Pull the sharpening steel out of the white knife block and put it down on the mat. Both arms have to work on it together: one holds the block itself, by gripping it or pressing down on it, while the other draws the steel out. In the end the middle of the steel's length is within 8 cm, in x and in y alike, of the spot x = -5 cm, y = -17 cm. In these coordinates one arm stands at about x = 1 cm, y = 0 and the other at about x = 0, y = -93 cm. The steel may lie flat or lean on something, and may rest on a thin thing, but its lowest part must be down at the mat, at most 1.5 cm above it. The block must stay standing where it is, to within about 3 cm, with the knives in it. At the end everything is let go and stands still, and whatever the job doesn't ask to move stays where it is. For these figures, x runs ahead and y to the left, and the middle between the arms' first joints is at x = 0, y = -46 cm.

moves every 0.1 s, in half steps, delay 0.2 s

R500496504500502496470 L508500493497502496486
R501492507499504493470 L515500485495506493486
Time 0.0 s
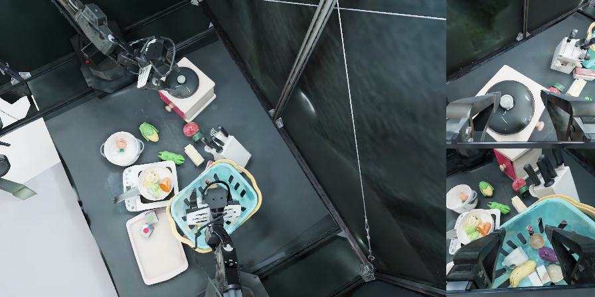C576 R488746280477557579597517516059 L466736363574565485518502598059

R497482519500506484482 L531498472489512487492
R494470531499510477500 L548496462484514484500
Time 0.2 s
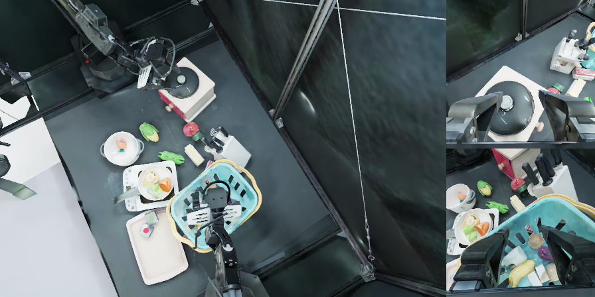C576 R489747280479558579598515515040 L467736362575564484519502598050

R493466537496514473500 L561494458481516485500
R493464542495516472500 L565494456480520487500
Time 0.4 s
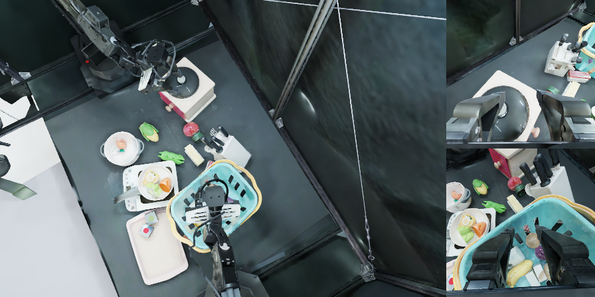C576 R489746281485560579599510512030 L469736359577561478524505597046

R497466544493520471500 L569492453477522492500
R495466543491522470500 L570486451476526494500
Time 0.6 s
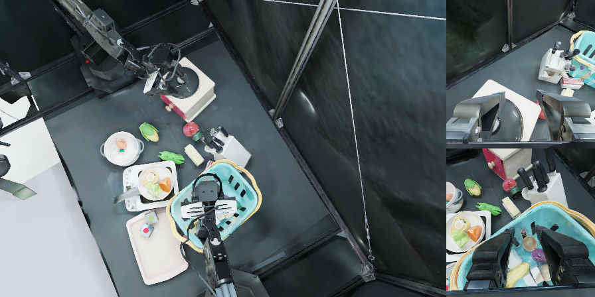C576 R489744284493563578600501508030 L474737355577556471529510595046

R495468543491524470500 L569488449475528500500
R497470544489526469500 L571488450475530504500
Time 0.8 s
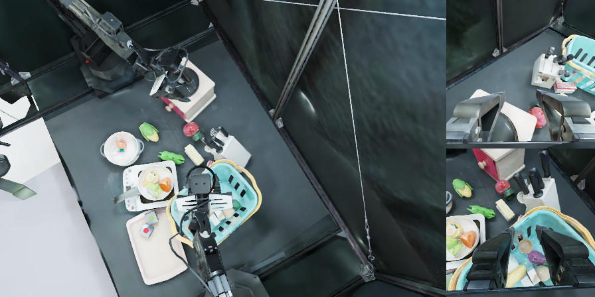C576 R489742287504566575600492502030 L479738351575554461537515592046

R496472545489530471500 L564498449478534511500
R496472545489532471500 L564502450480536512500
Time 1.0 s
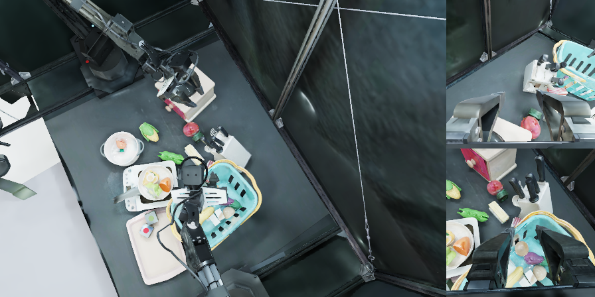C576 R489741291516568572598481495030 L485738346571551451544523587046

R494472545489534471500 L556514451481540519500
R496474545488538473500 L552520451480542523500
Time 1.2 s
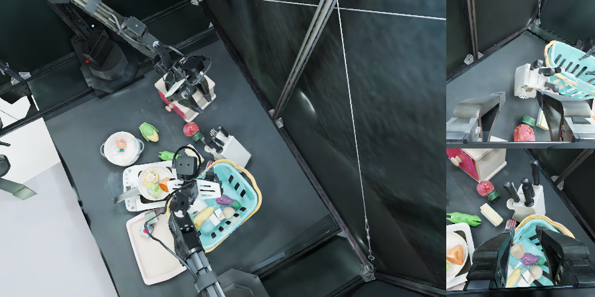C576 R489740294530569566595471487030 L490740341562551440552531580046

R496476541490536476500 L541522458484542525500
R497478535493534480500 L528524465488540523500
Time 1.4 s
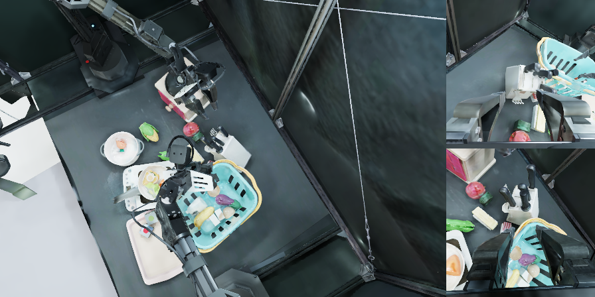C576 R489739298543569559590462479030 L494743336550552430558539571046

R495478527498524487500 L521512477491528516500
R495478518501516494500 L517502489492518510500
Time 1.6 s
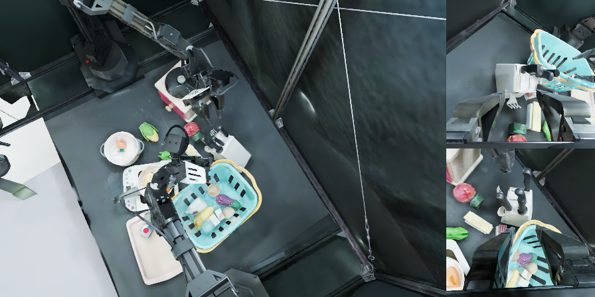C576 R489739301554568550584453472030 L497747331535553423563548561046

R494478511504508497500 L514488496495508502500
R496478507504504500500 L514480503
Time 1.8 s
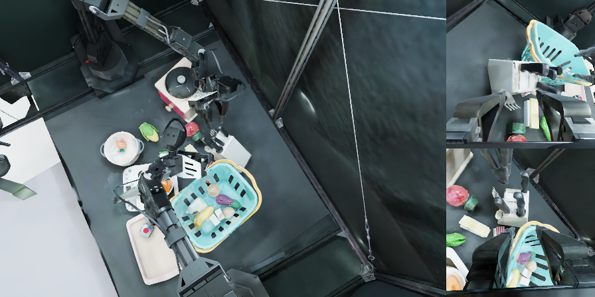C576 R489739303560567544580449467030 L497750329524554419565553554046

R494478506506500501500 L516476504
R494478506508500502500 L515474506497496496500
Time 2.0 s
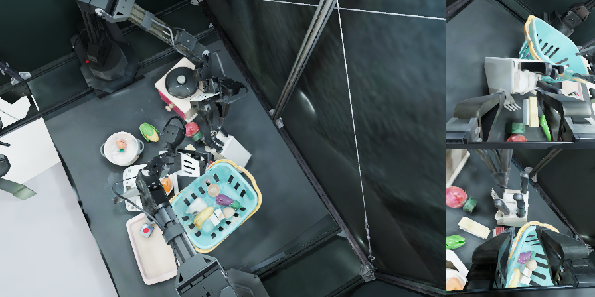C576 R489739303562566542578448466030 L497751328520554418566555552046

R494478506508500502500 L515474506497496496500
R495478504506500501500 L515474506496496495500
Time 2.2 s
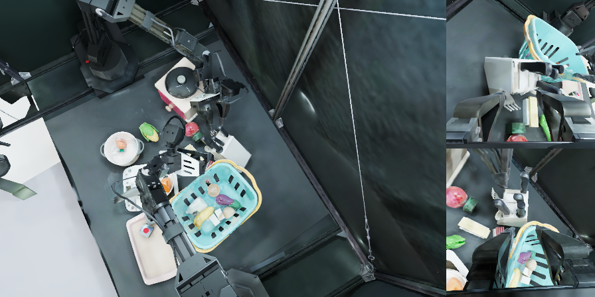C576 R489739303562566542578448466030 L497751328520554418566555552046

R497480505506500501500 L511478504496498495500
R498484504 L506482501
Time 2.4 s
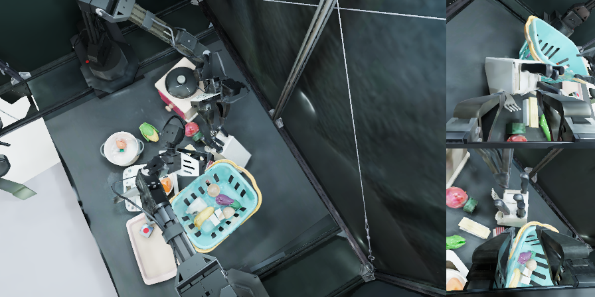C576 R489739303562566542578448466030 L498751328520554418565555552046

R499488502 L503486499
R500490500 L503488499
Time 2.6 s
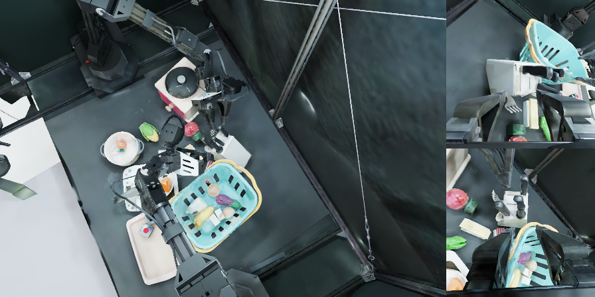C576 R489738304562566543578448466030 L499750329521553418565555552046

R498494499 L500494500
R498496499
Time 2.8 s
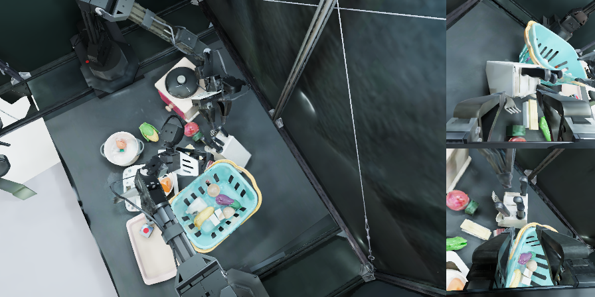C576 R489737304562565543578449465030 L499749329522552417566555552046

hold
hold
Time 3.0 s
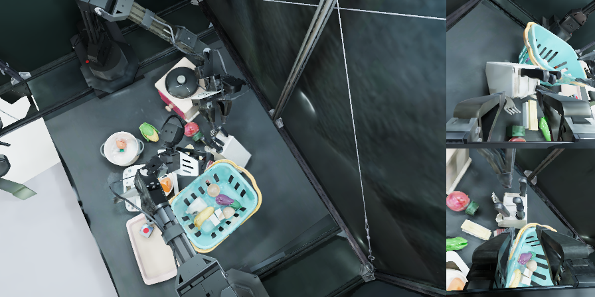C576 R488737304562565544579449465030 L499749329522552417566555552046

hold
R506506506 L505504496
R508510511 L507508492502502501500
R515516519499500502500 L511518483502504501500
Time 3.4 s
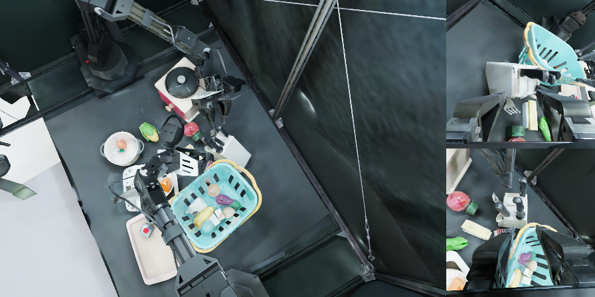C576 R488737304562565544579449465030 L499748329522552417566555552046

R521526525 L512532477503506504500
R527532526 L511540472502508505500
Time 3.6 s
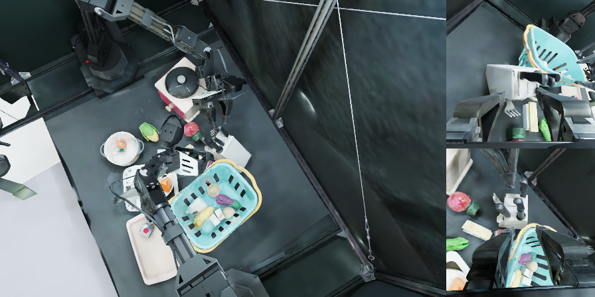C576 R488736304561565545579450465030 L501748328522551417567554551046

R526536523494500499500 L507540470502508505500
R527534522 L505540478503506506500
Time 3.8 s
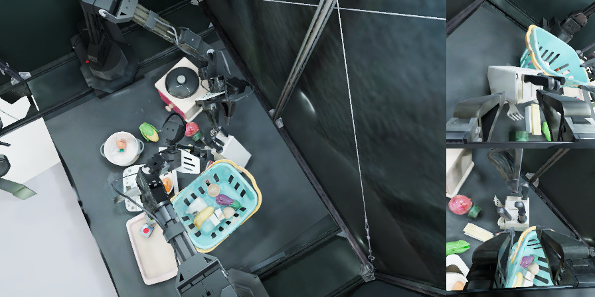C576 R489738306560566545580451465030 L503749327522552417567554551046

R525534521 L502540483503504506500
R526534519 L498540487503504506500
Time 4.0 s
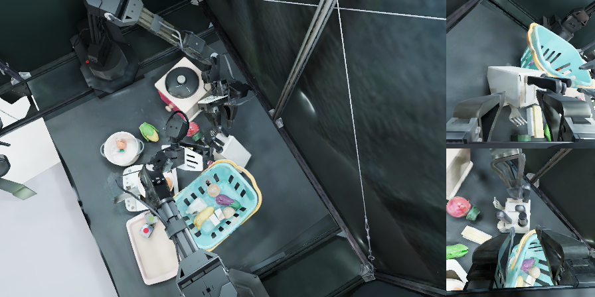C576 R491739308560566545580451465030 L504752326520552417567554550046

R526532514 L498538487502504508500
R522528510 L494536490502502508500
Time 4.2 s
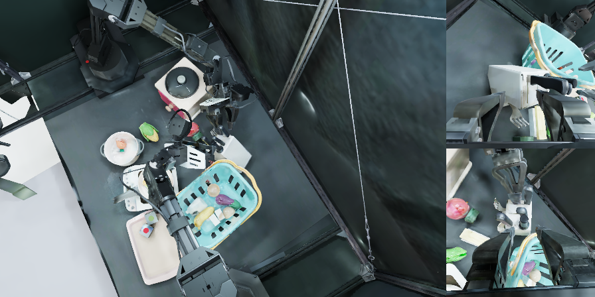C576 R492741310560566545580451465030 L505754325519553417567555550046

R518524505 L489536494502502508500
R512522502 L487536495502502508500
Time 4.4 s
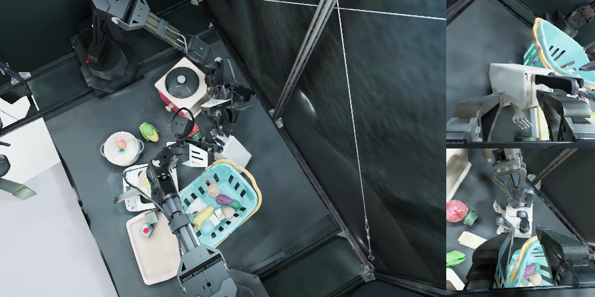C576 R494742311560566545580451465030 L505756325518553417566555550046

R512520500 L487538495502502508500
R513518498 L486536497504502509500
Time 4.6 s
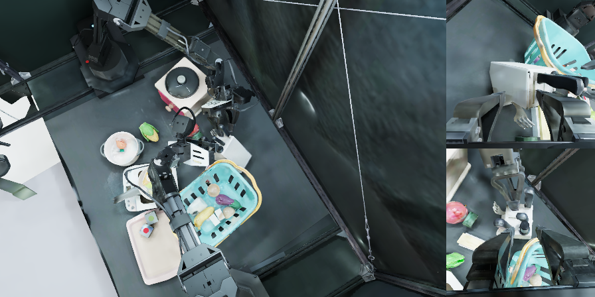C576 R494743312560566545580451465030 L505757325517553417566556550046

R512518500 L486534497505502507500
R512518500 L486534497505502507500
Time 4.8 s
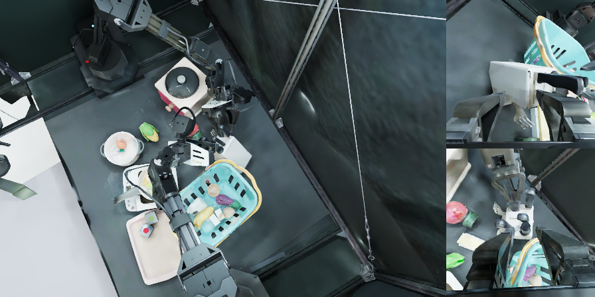C576 R494743312560566545580451465030 L505757324517553417565557550046

R510516499 L486534497505502507500
R505510498 L486534497505502507500
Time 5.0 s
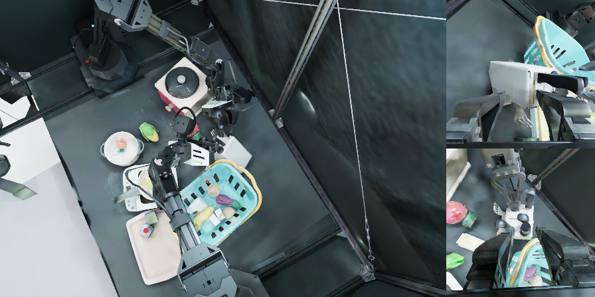C576 R495744312560566545580451465030 L505757324517553417565557550046

R501506498 L486532497505502507500
R501504498 L486532497505502507500
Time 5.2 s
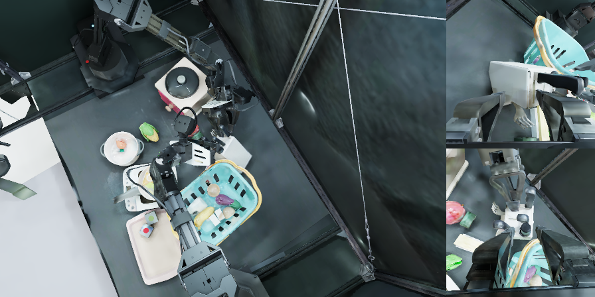C576 R495744312561566544580450465030 L505757324517553417565557550046

L486534497505502507500
L486532497504502505500
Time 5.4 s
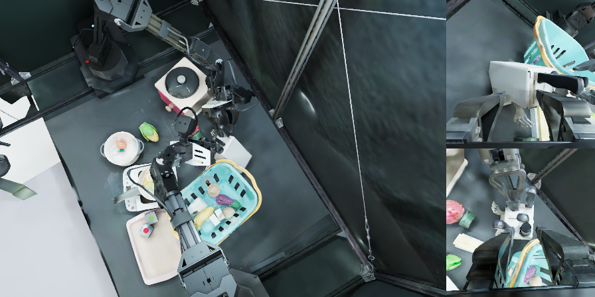C576 R496745312561567544579450465030 L505757324517553417565557550046

L488532498504502505500
L486534497505502507500
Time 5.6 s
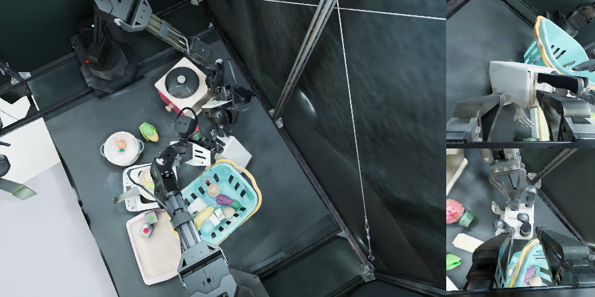C576 R496745312561567543579450466030 L505757324517553417565557550046

L486534497505502507500
L486532497505502507500
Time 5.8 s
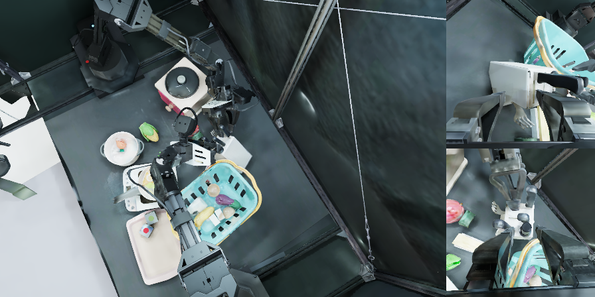C576 R496745312561567543579450466030 L505757324517553417565557550046

R503500499500500500470 L484542500505502507500
R504500500500500500470 L481552501505502507500
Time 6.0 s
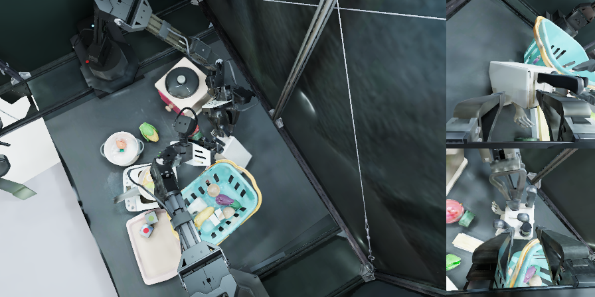C576 R496745312561567543579450466030 L505757324517553417565557550046

R504500500500500500483 L479552500505502507500
R503500499500500500486 L479552500507502508500
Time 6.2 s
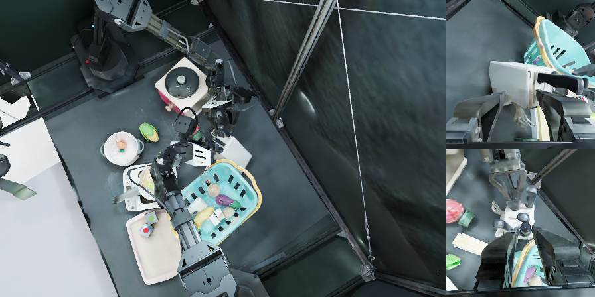C576 R496745312561566543579450466016 L505757324517552417566557549046

R500500500502500501486 L481548501507502508500
R500502500502500501486 L481548501507502508500
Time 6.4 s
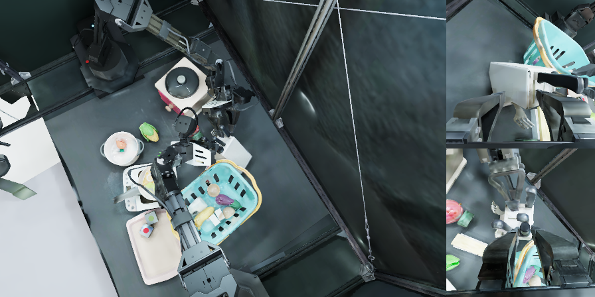C576 R496745312561566543579449466014 L505757324518552416566557549046

L479548500507504508500
L479550500507504508500
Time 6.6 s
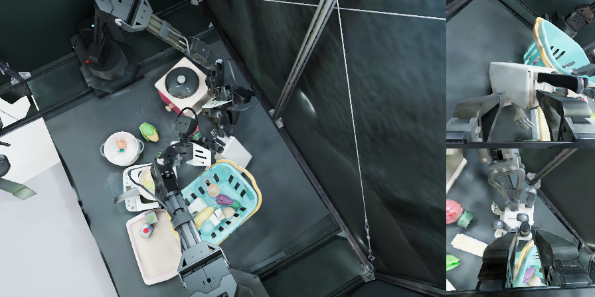C576 R496745312561566543579449466014 L505757324518551416566557549046

L479548500507502508500
L479550500509502509500
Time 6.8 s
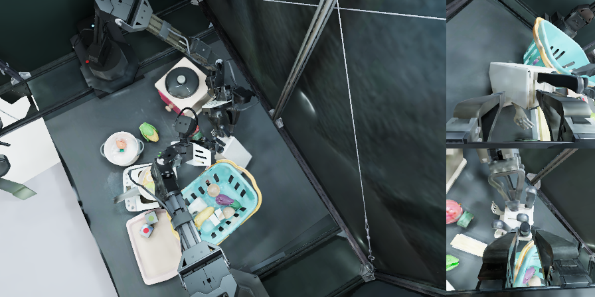C576 R496745312561566544579449466014 L505757324518551416566557549046

L479548500509502509500
L481548501509502509500
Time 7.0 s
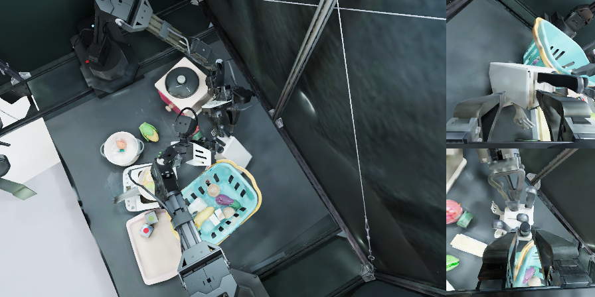C576 R496745312561566544579449466014 L505757324518551416566557549046

L481550501509502509500
R497496501 L480552503509502509500
R495490502 L480550503509502509500
R485474506 L480550503509502509500
R478458511 L479550500509502509500
R471444516 L479548500509502509500
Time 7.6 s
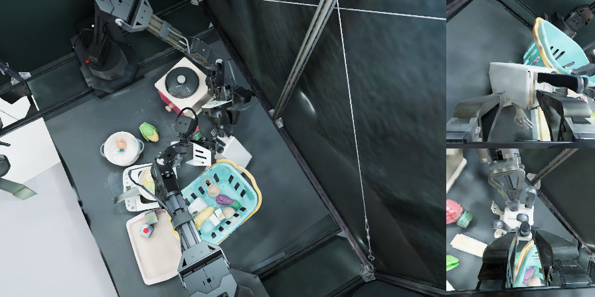C576 R496745312561566543579449466014 L505757324518551416566557549046

R464438519 L481548501509502509500
R463436518 L481548501509502509500
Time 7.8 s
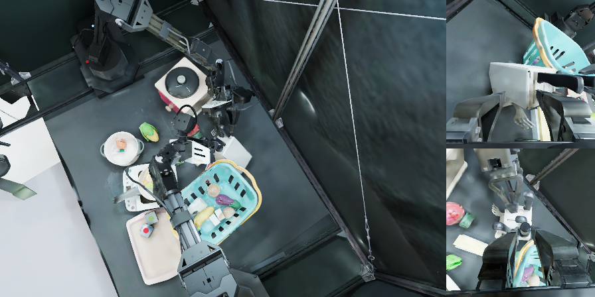C576 R495742313561567543579449466014 L505757324518551416566557549046

R462438516 L478550502509502509500
R464440517 L480550503509502509500
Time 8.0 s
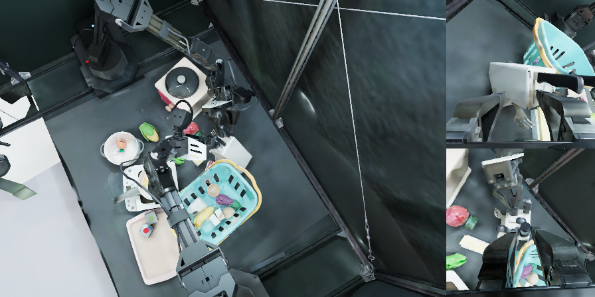C576 R493737314561566543579449466014 L505757324518551416566557549046

R464440517 L480550503509502509500
R465444515 L480550503509504509500
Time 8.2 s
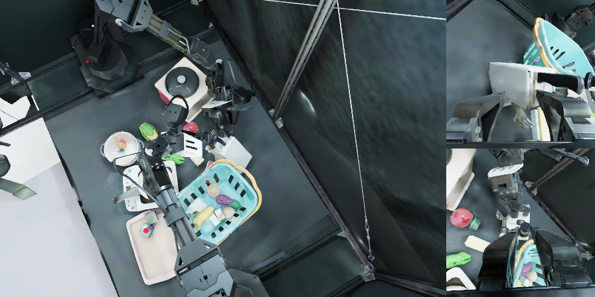C576 R490732316561566543579449466014 L505757324518551416566557549046

R466444513 L480550503509504509500
R468446512 L477550501509504509500
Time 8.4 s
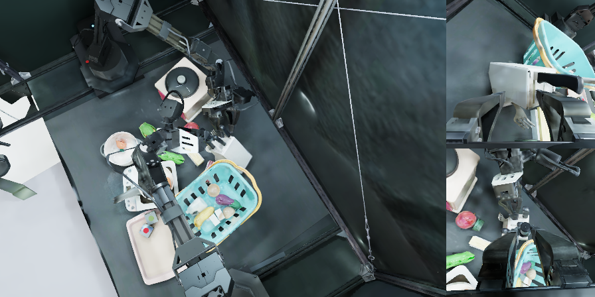C576 R488728317561566543579449466014 L505757324518551416566557549046

R468450512 L478550502509504509500
R468450512 L479548500509504509500
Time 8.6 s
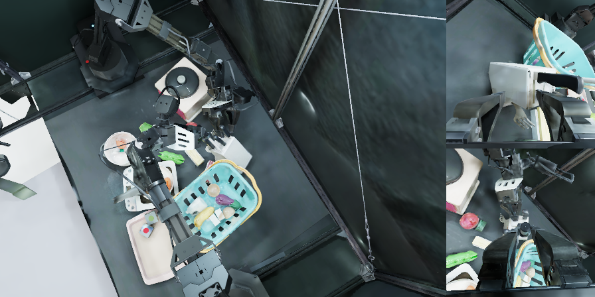C576 R486724318561566543579449466014 L505757324518551416566557549046

R469452511 L478548502509504509500
R470454509 L478548502509504509500
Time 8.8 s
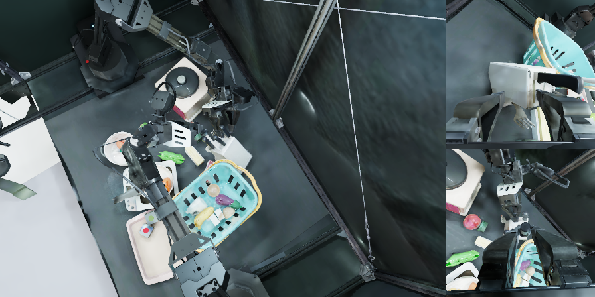C576 R484721319561566543579449466014 L505757324518551416566557549046

R471456507 L478548502509504509500
R471458507 L478550502509504509500
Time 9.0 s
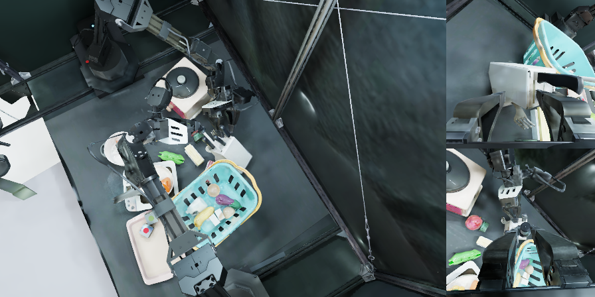C576 R483717320562566542579449466014 L505757324518551416566557549046

R473460508 L478550502509504509500
R477466505 L479548500509502509500
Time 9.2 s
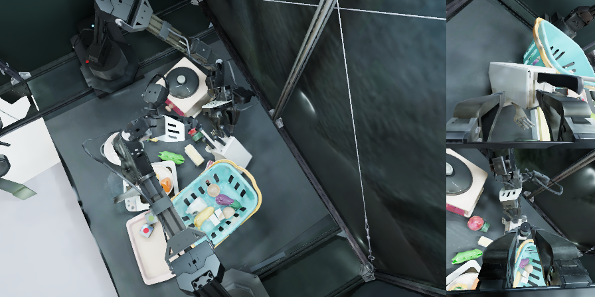C576 R481715321562566542579449466014 L505757324518551416566557549046

R480470503 L478550502509504509500
R484476500 L478548502509504509500
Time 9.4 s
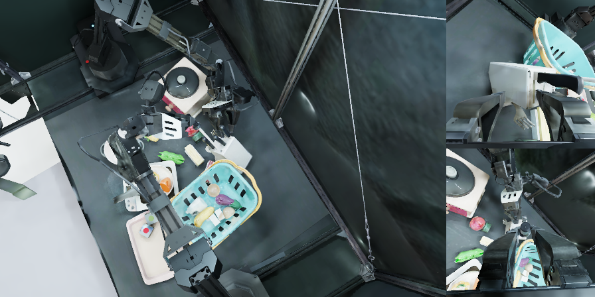C576 R480712322561567542579449466014 L505757324518551416566557549046

R487482500 L478550502509504509500
R489486499 L478550502509504509500
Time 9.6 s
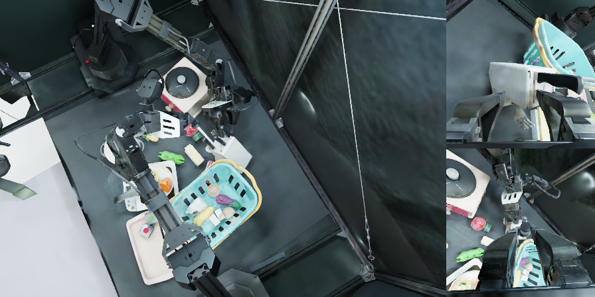C576 R479711322561567542579449466014 L505757324518551416566557549046

R489488499 L478550502509504509500
R489488499 L478550502509504509500
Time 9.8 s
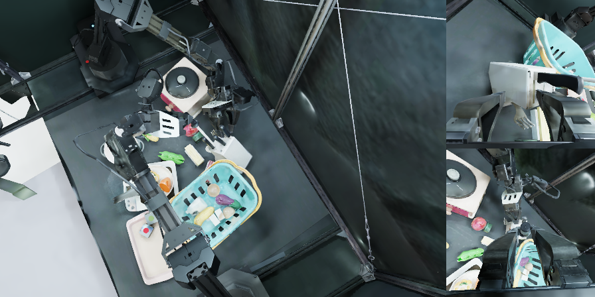C576 R479711322561567542579449466014 L505757324518551416566557549046

R489488499 L478550502509504509500
R491488500 L478550502509504509500
R494492499 L478550502509504509500
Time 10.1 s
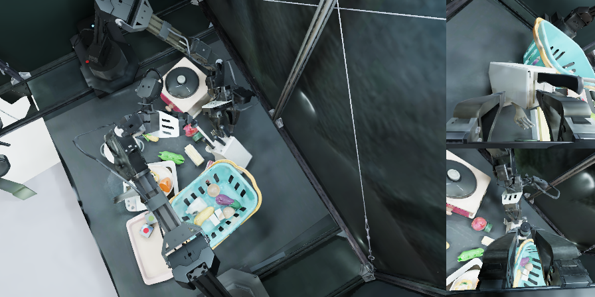C576 R479710322561567543579449466014 L505757324518551416566557549046

R498494499 L478550502509504509500
L478550502509504509500
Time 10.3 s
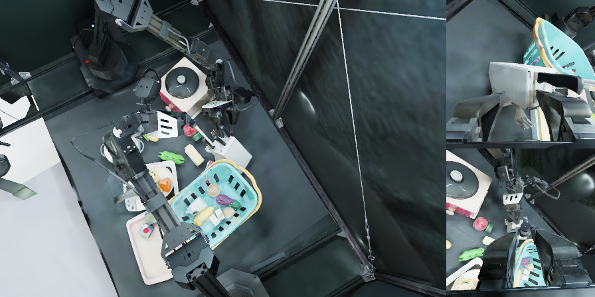C576 R478710322561567543579450466014 L505757324518551416566557549046

L479548500509504509500
R497496496499496497490 L473496512504490502487
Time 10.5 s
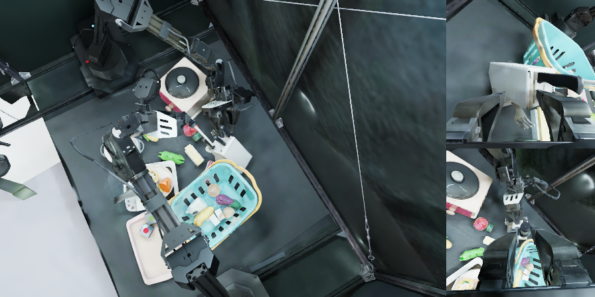C576 R478710322561566544580450466014 L505757324518551416566557549046

R493496492500494496490 L467444523499476497487
R481496481502486488490 L447422519494458499492
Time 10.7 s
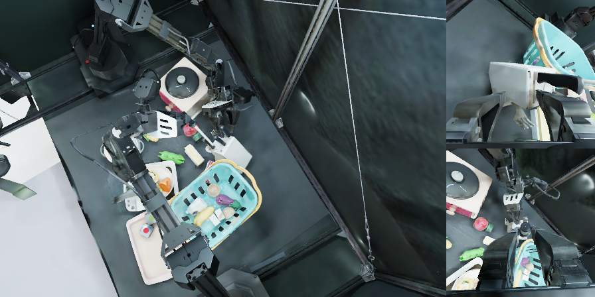C576 R478710322561566544579450466014 L505757324518551416565557549043

R471494473503478481490 L431410506491446500500
R452496467507466474490 L412424495488444505500
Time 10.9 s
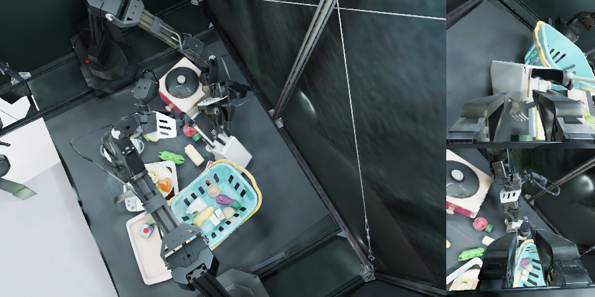C576 R477710322561565545579447468014 L503752327527551418561556555034

R437502466510456469490 L402432492487446507500
R424512472511448467490 L402440501484450512500
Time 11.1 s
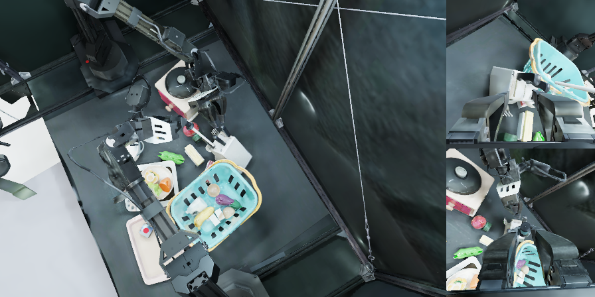C576 R474710319562561550578443474014 L498743328542548423552558563033

R417520477511444467490 L401446505481454515500
R414530490513444468490 L401454510479460518500
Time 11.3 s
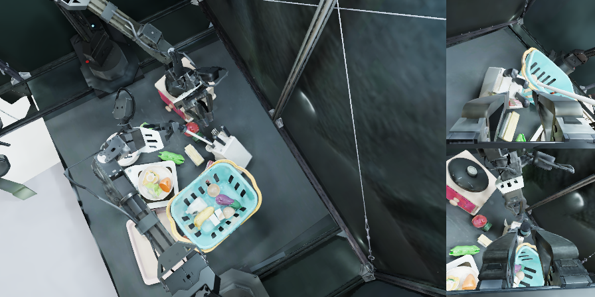C576 R468710317560553560575436483014 L490735328554544428540561568033

R414536499513444468490 L399460513476464523500
R411542508512442470490 L403468515477470526500
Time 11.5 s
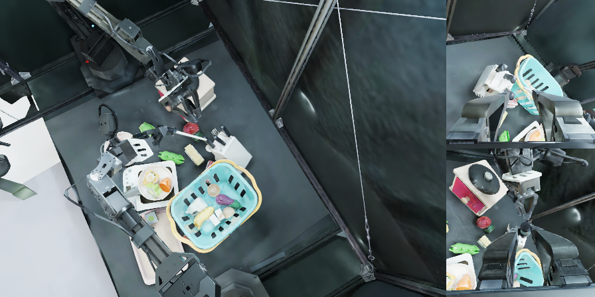C576 R460712315553545572570429493014 L482727329563540434529567568033

R444528506507462483490 L430492512488482523500
R441530509507460483490 L427496513487484527500
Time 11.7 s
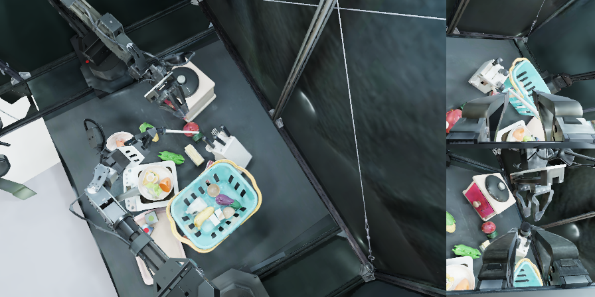C576 R452715316543537582563422502014 L473721330569537438517575564033

R429544518508454481490 L413496518482482538500
R405556523507442479490 L393488517476486544500
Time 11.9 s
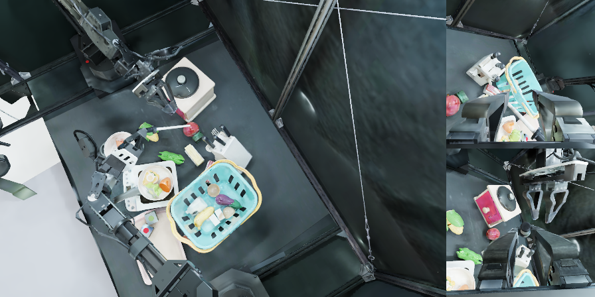C576 R446718317534533588558419508014 L467718332570538439509580560033

R395576529504438477490 L387498523480490553500
R392586535500436475490 L388506526485492558500
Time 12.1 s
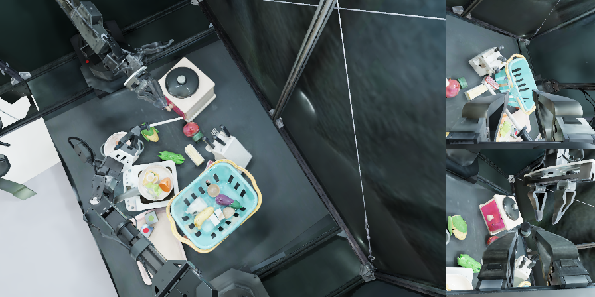C576 R440720319522528593552416513014 L459714334570540440497585553033

R402586538499442477490 L389514528492494564500
R421582541497450480490 L388520526498496567500
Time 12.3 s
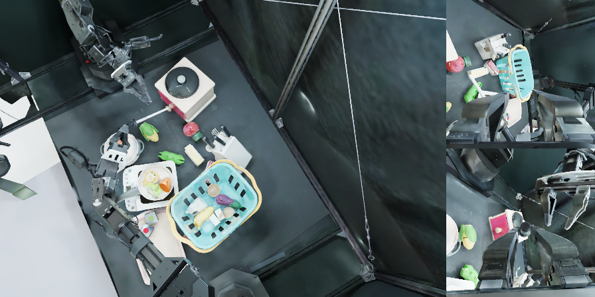C576 R429724321505525597543412520014 L449713337565545439481587545033

R450562537496468486490 L399538527513496568500
R470542527497480494490 L408552523525496566500
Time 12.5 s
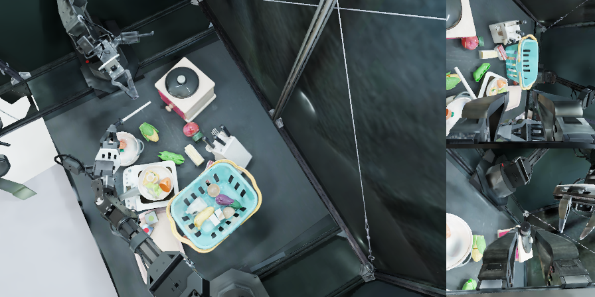C576 R419731324488525596532409528014 L439713340557555438463584540033

R489522517496492498490 L433566514537490561500
R501514510 L451576507546486557500
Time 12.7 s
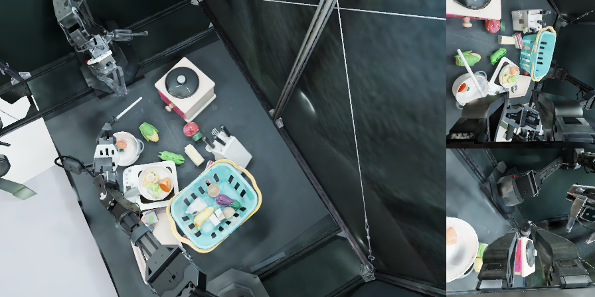C576 R414736326479526594525408531014 L430715343545566440446574541033

R509510509 L471578498551482553500
R508510507 L487576495552476551500
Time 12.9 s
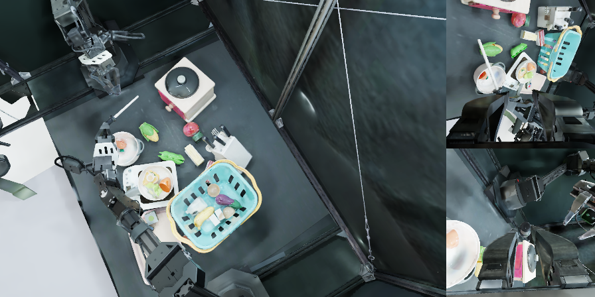C576 R412737327476527593523408532014 L424719345533579448433558546033

R510510508 L503598486542480539500
R510508508 L511620479531486526500
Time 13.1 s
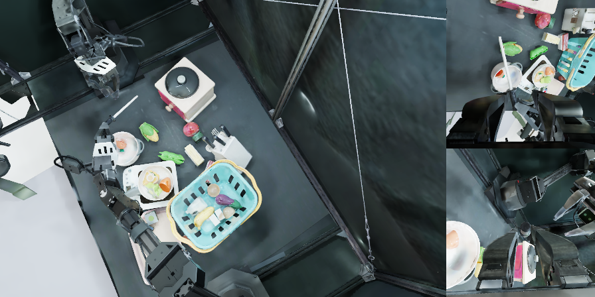C576 R412737327476527593523408532014 L421725345522589461423541549033

R507504504 L513616480520492513500
R504502502 L510604485515496506500
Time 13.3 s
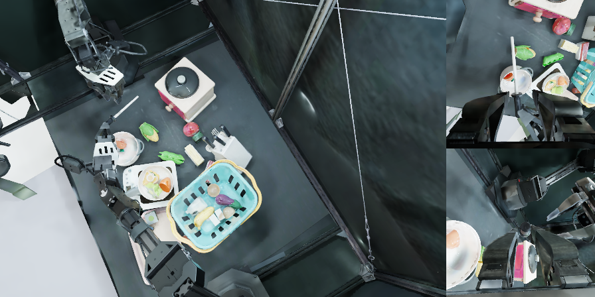C576 R412738328476527593523408533014 L421731343514595471417527548033

L506576494510498503500
L504558502510498503500
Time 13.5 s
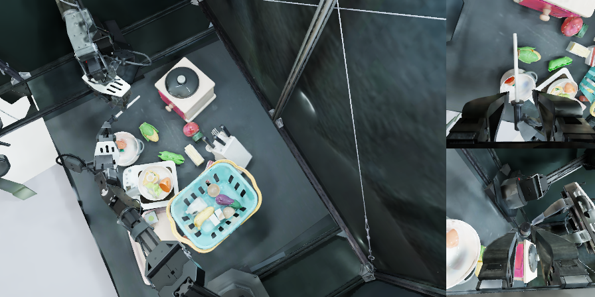C576 R413738328477528593524409533014 L422739341512596474415524547033

L502540505511498501500
L501530507511498501500
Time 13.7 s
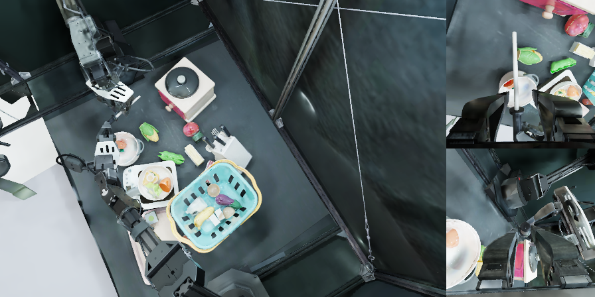C576 R413738328477528593524409533014 L422744339512596474415523547033

L500526509510498503500
L499526511510500503500
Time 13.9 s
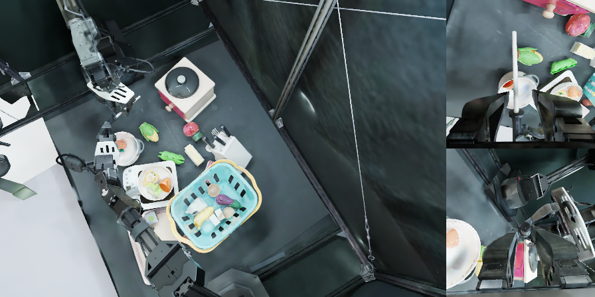C576 R413738328477528593524409533014 L423745339512596474415523547033

L499526511510500503500
L501518507508500502500
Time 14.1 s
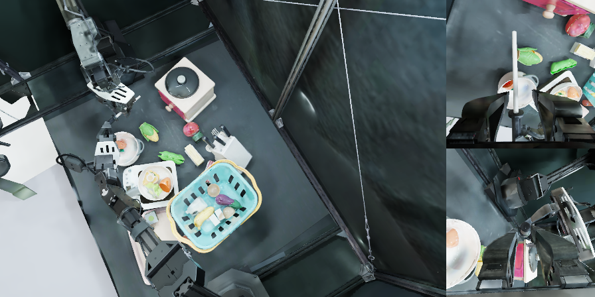C576 R413738328477528593524409533014 L423745339512596474414523546033

L502512505
L501506503
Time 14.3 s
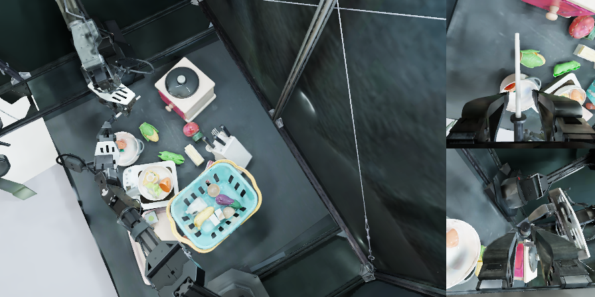C576 R413738328477528593524409533014 L422747340511597477414521547033

hold
hold
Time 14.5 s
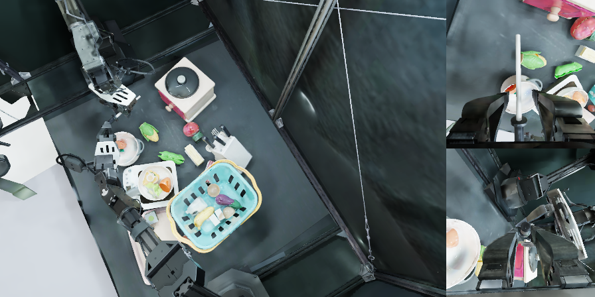C576 R413738328477528593524409533014 L423748340511597478414520547033

hold
hold
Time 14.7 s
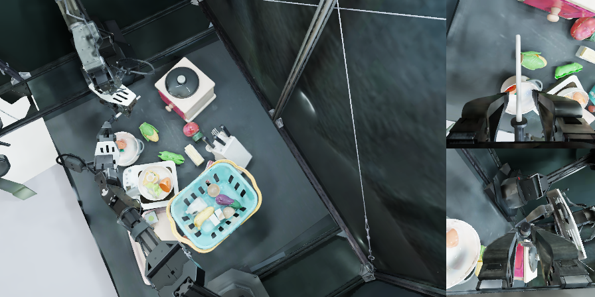C576 R413738328477528593524409533014 L423748340511597478414520547033

L500500500500500500466
L500500500500500500466
L500500500500500500480
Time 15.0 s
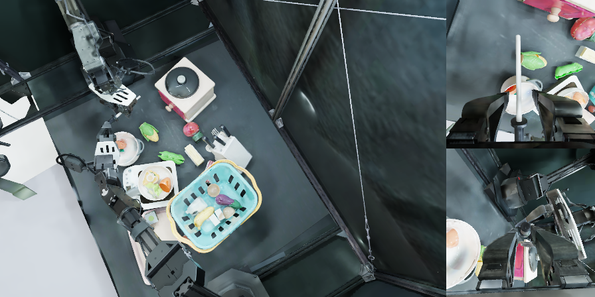C576 R413738328477528593524409533014 L423748340511597478414520547026

hold
hold
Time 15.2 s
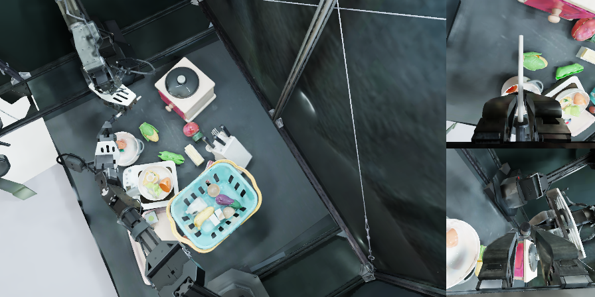C576 R414738328477528593524409533014 L423748340511597479414520547003

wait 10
R500498500502498501520
R502498501500500500520
R502502501501500498516
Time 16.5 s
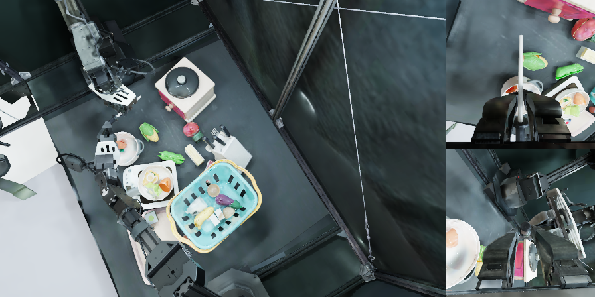C576 R413738328477527593524409533016 L423748340511597479414520547003

hold
hold
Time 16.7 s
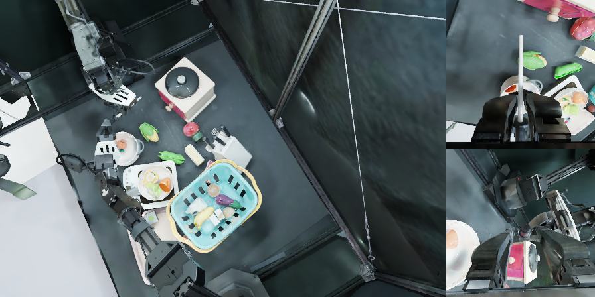C576 R413738328477527593524409532032 L423748340511597478414520547003

hold
hold
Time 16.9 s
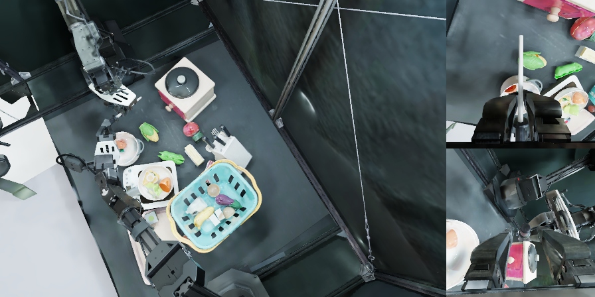C576 R413738328477527593524408532033 L423748340511597478414520547003

R505500491 L493494517
R505498482 L488488530503500499497
R511490463 L470490543521508495497
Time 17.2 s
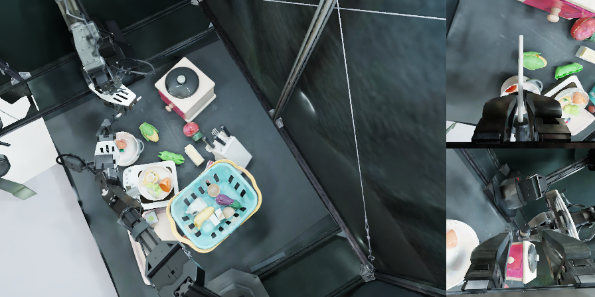C576 R413738328477527594524408532033 L423748340511597478414520547003

R512474445 L452496547539516492497
R507466429 L436504542550526491497
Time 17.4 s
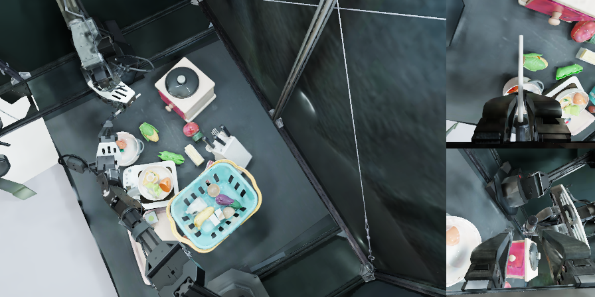C576 R415739327478528594524408533033 L422747343511597481414519548003

R506466421 L434510537556528489497
R508472427 L447554530546522491497
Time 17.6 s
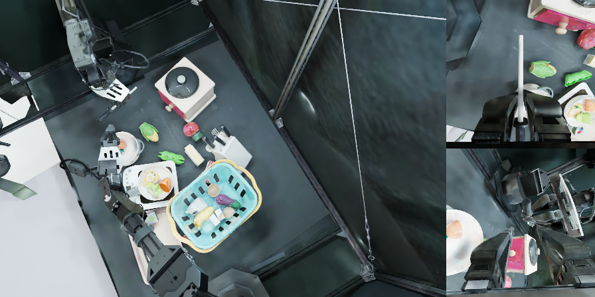C576 R417738323479528594524408533033 L417747348513599493417515554003

R509474434 L458594523536518492497
R506480451 L477618517521510495497
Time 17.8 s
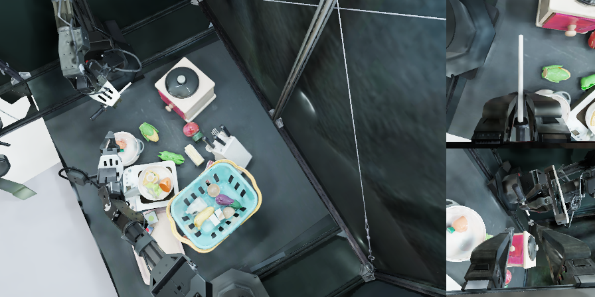C576 R418736317478527594524408532033 L412749351516598508422507562003

R501486464 L488624514513506498497
R500490479 L495606509505502498497
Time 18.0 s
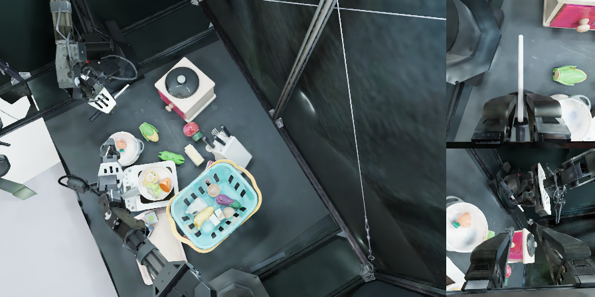C576 R419734312478527594524408532033 L409757352518597517425503566003

R498494487 L496584507
R496496491 L496564507
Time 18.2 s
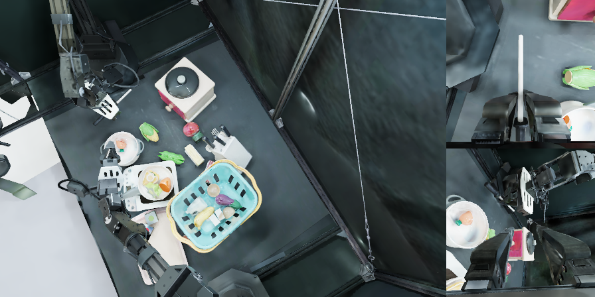C576 R419733310478527594524408532033 L408767352519596519425502566003

R496496491 L496552507
R496496491 L495536509
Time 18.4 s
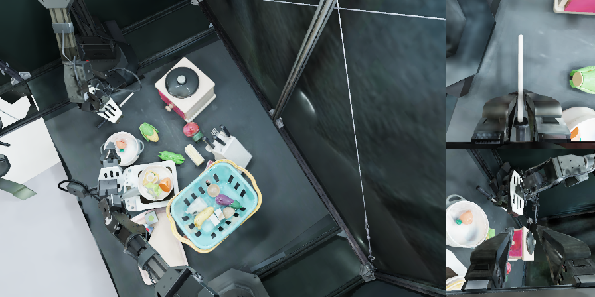C576 R419733310478527594524408532033 L409774353519596519425502566003

R496496491 L496524507
R495496493 L495514509
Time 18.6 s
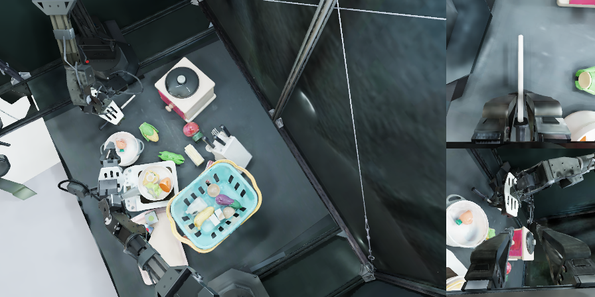C576 R419733310478527594524408532033 L409778352519596519425502566003

R497498496 L495506509
L495502509
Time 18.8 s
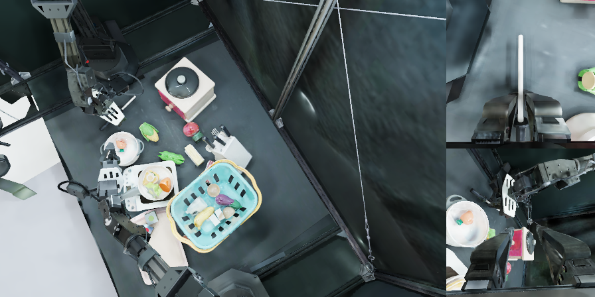C576 R419733309478527594524408532033 L409780352519596519425502566003

L497502510
L497502510
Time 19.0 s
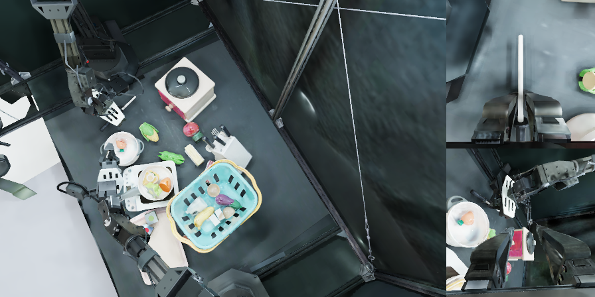C576 R419732309477527594524408532033 L408780352519596519425502566003

L497502510
L496502507
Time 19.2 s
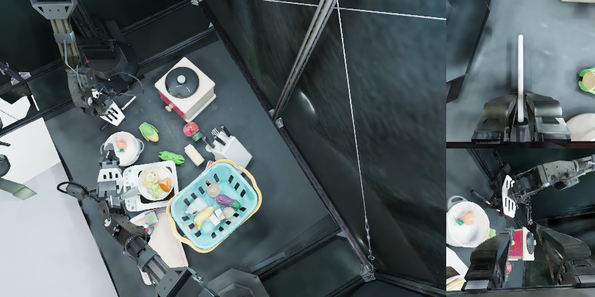C576 R419732309477527594524408532033 L408780353519596519425502567003

L497500505
hold
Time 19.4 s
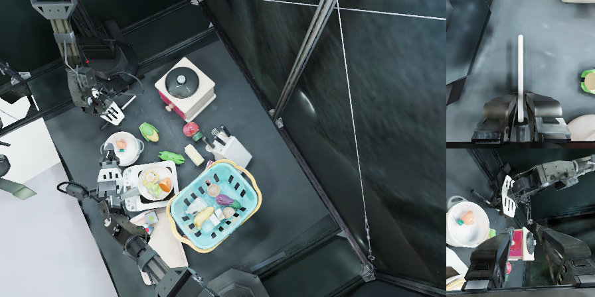C576 R419732309477527594524408532033 L408781353519596520426501567003

hold
hold
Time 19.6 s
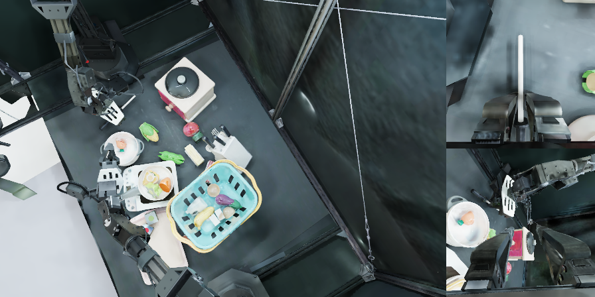C576 R419732309477527594524408532033 L408781354520596520426501567003

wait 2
L500500500500500500519
L500500500500500500519
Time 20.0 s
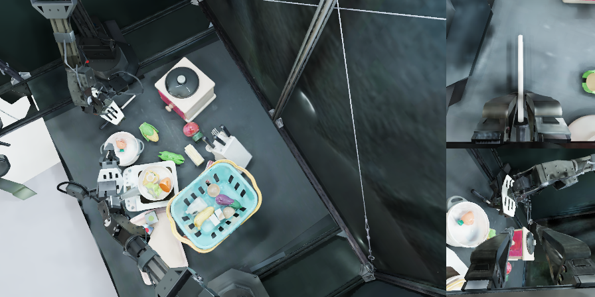C576 R419732309477527594524408532033 L408781354520596520426501567003

L501488498498500499513
L503476499
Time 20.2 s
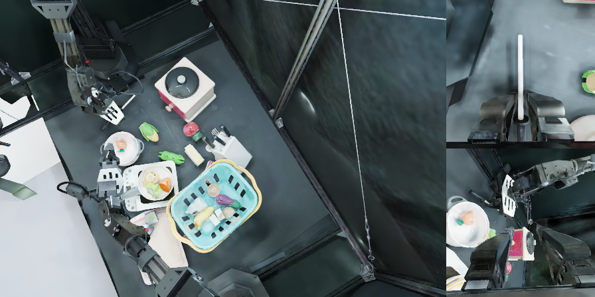C576 R419732309477527594524408532033 L408781354520596520426501567013

L499444497
L498418492
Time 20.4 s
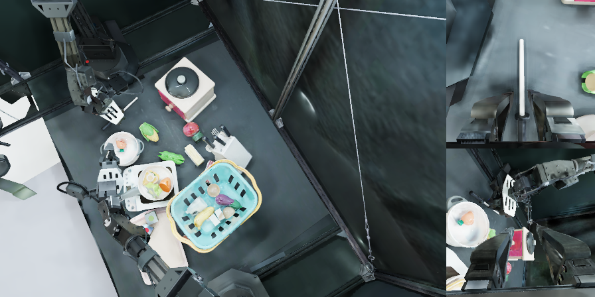C576 R419732309477527594524408532033 L408780354520596520426502567020

L495398488
L492392485
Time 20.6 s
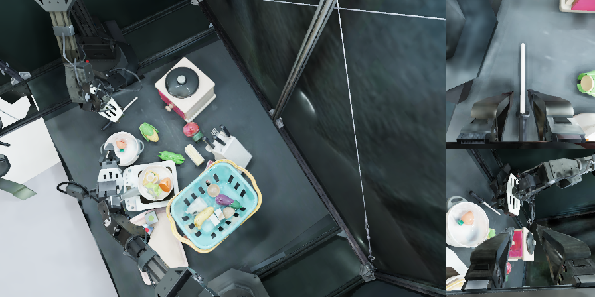C576 R419732309477527594524408532033 L408775354520596520425502566020

L494414485
L495440488
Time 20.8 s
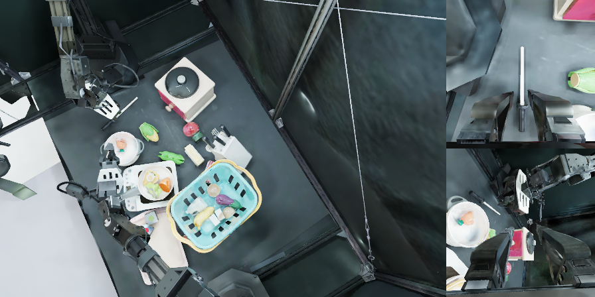C576 R419732309477527594524408532033 L408766354520596520425502566020

L497468489
L498484487
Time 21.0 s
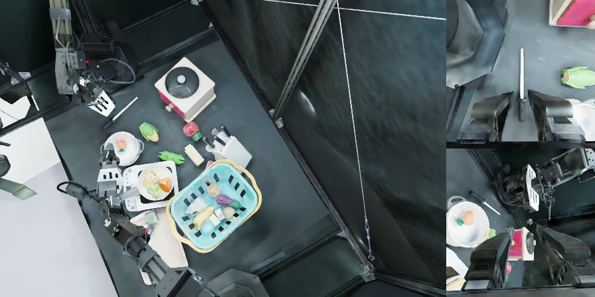C576 R419732309477527594524408532033 L407759353520596520425502566020

L500492488
L500492488
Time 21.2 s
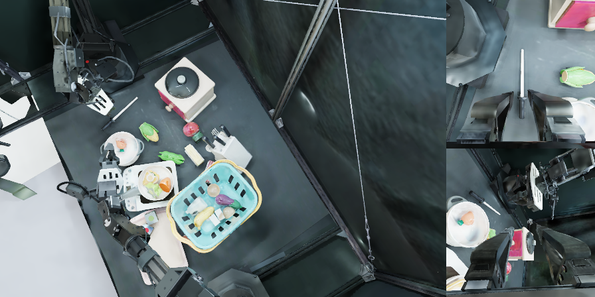C576 R419732309477527594524408532033 L407757353520596520425502566020

L501494489
L501494489
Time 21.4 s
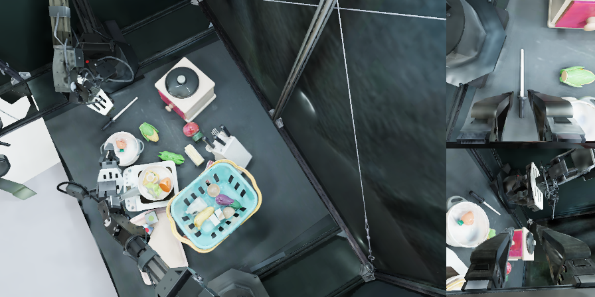C576 R419732309477527594524408532033 L407757353520596520425502566020

L500496491
L500498496
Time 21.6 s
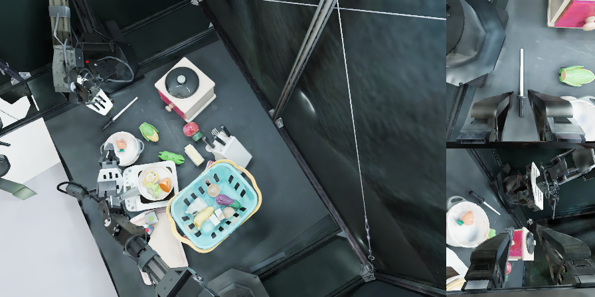C576 R419732309477527594524408532033 L407756353520596520425502566020

hold
hold
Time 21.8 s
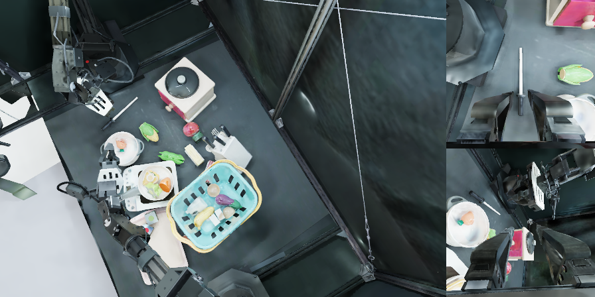C576 R419732309477527594524408532033 L407756352520596519425502567020

hold
hold
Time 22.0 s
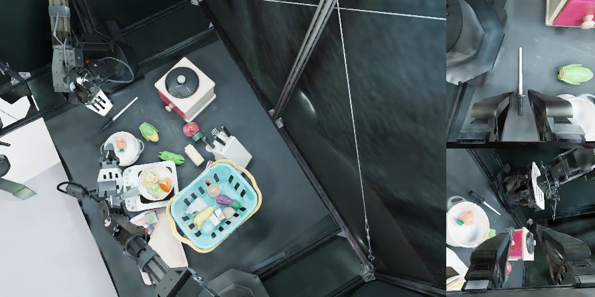C576 R419732309477527594524408532033 L407756352520596519425502567020

hold
hold
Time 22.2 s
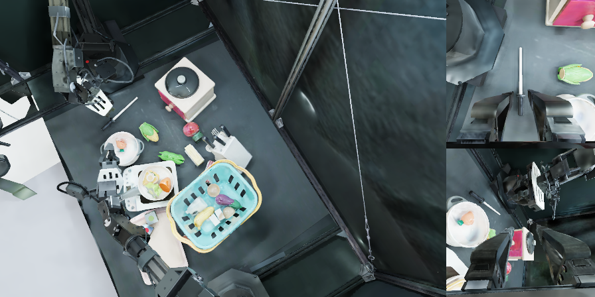C576 R419732309477527594524408532033 L407756352520596519425502567020

hold
hold
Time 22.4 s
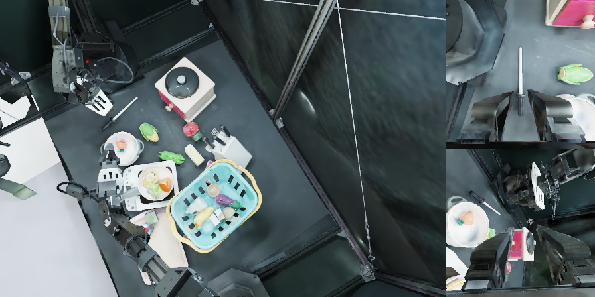C576 R419732309477527594524408532033 L407756352520596519425502567020

hold
hold
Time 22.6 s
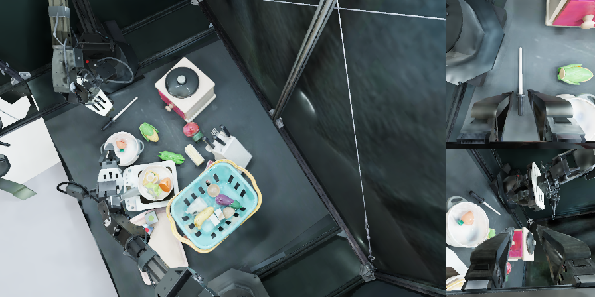C576 R419732309477527594524408532033 L407756352520596519425502567020

hold
hold
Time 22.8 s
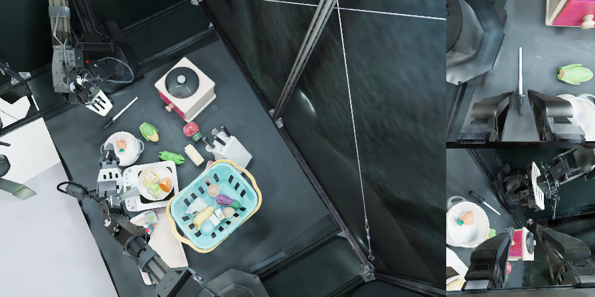C576 R419732309477527594524408532033 L407756352520596519425502567020

hold
hold
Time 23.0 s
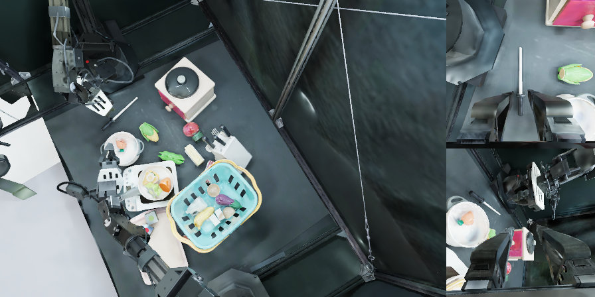C576 R419732309477527594524408532033 L407756352520596519425502567020

done
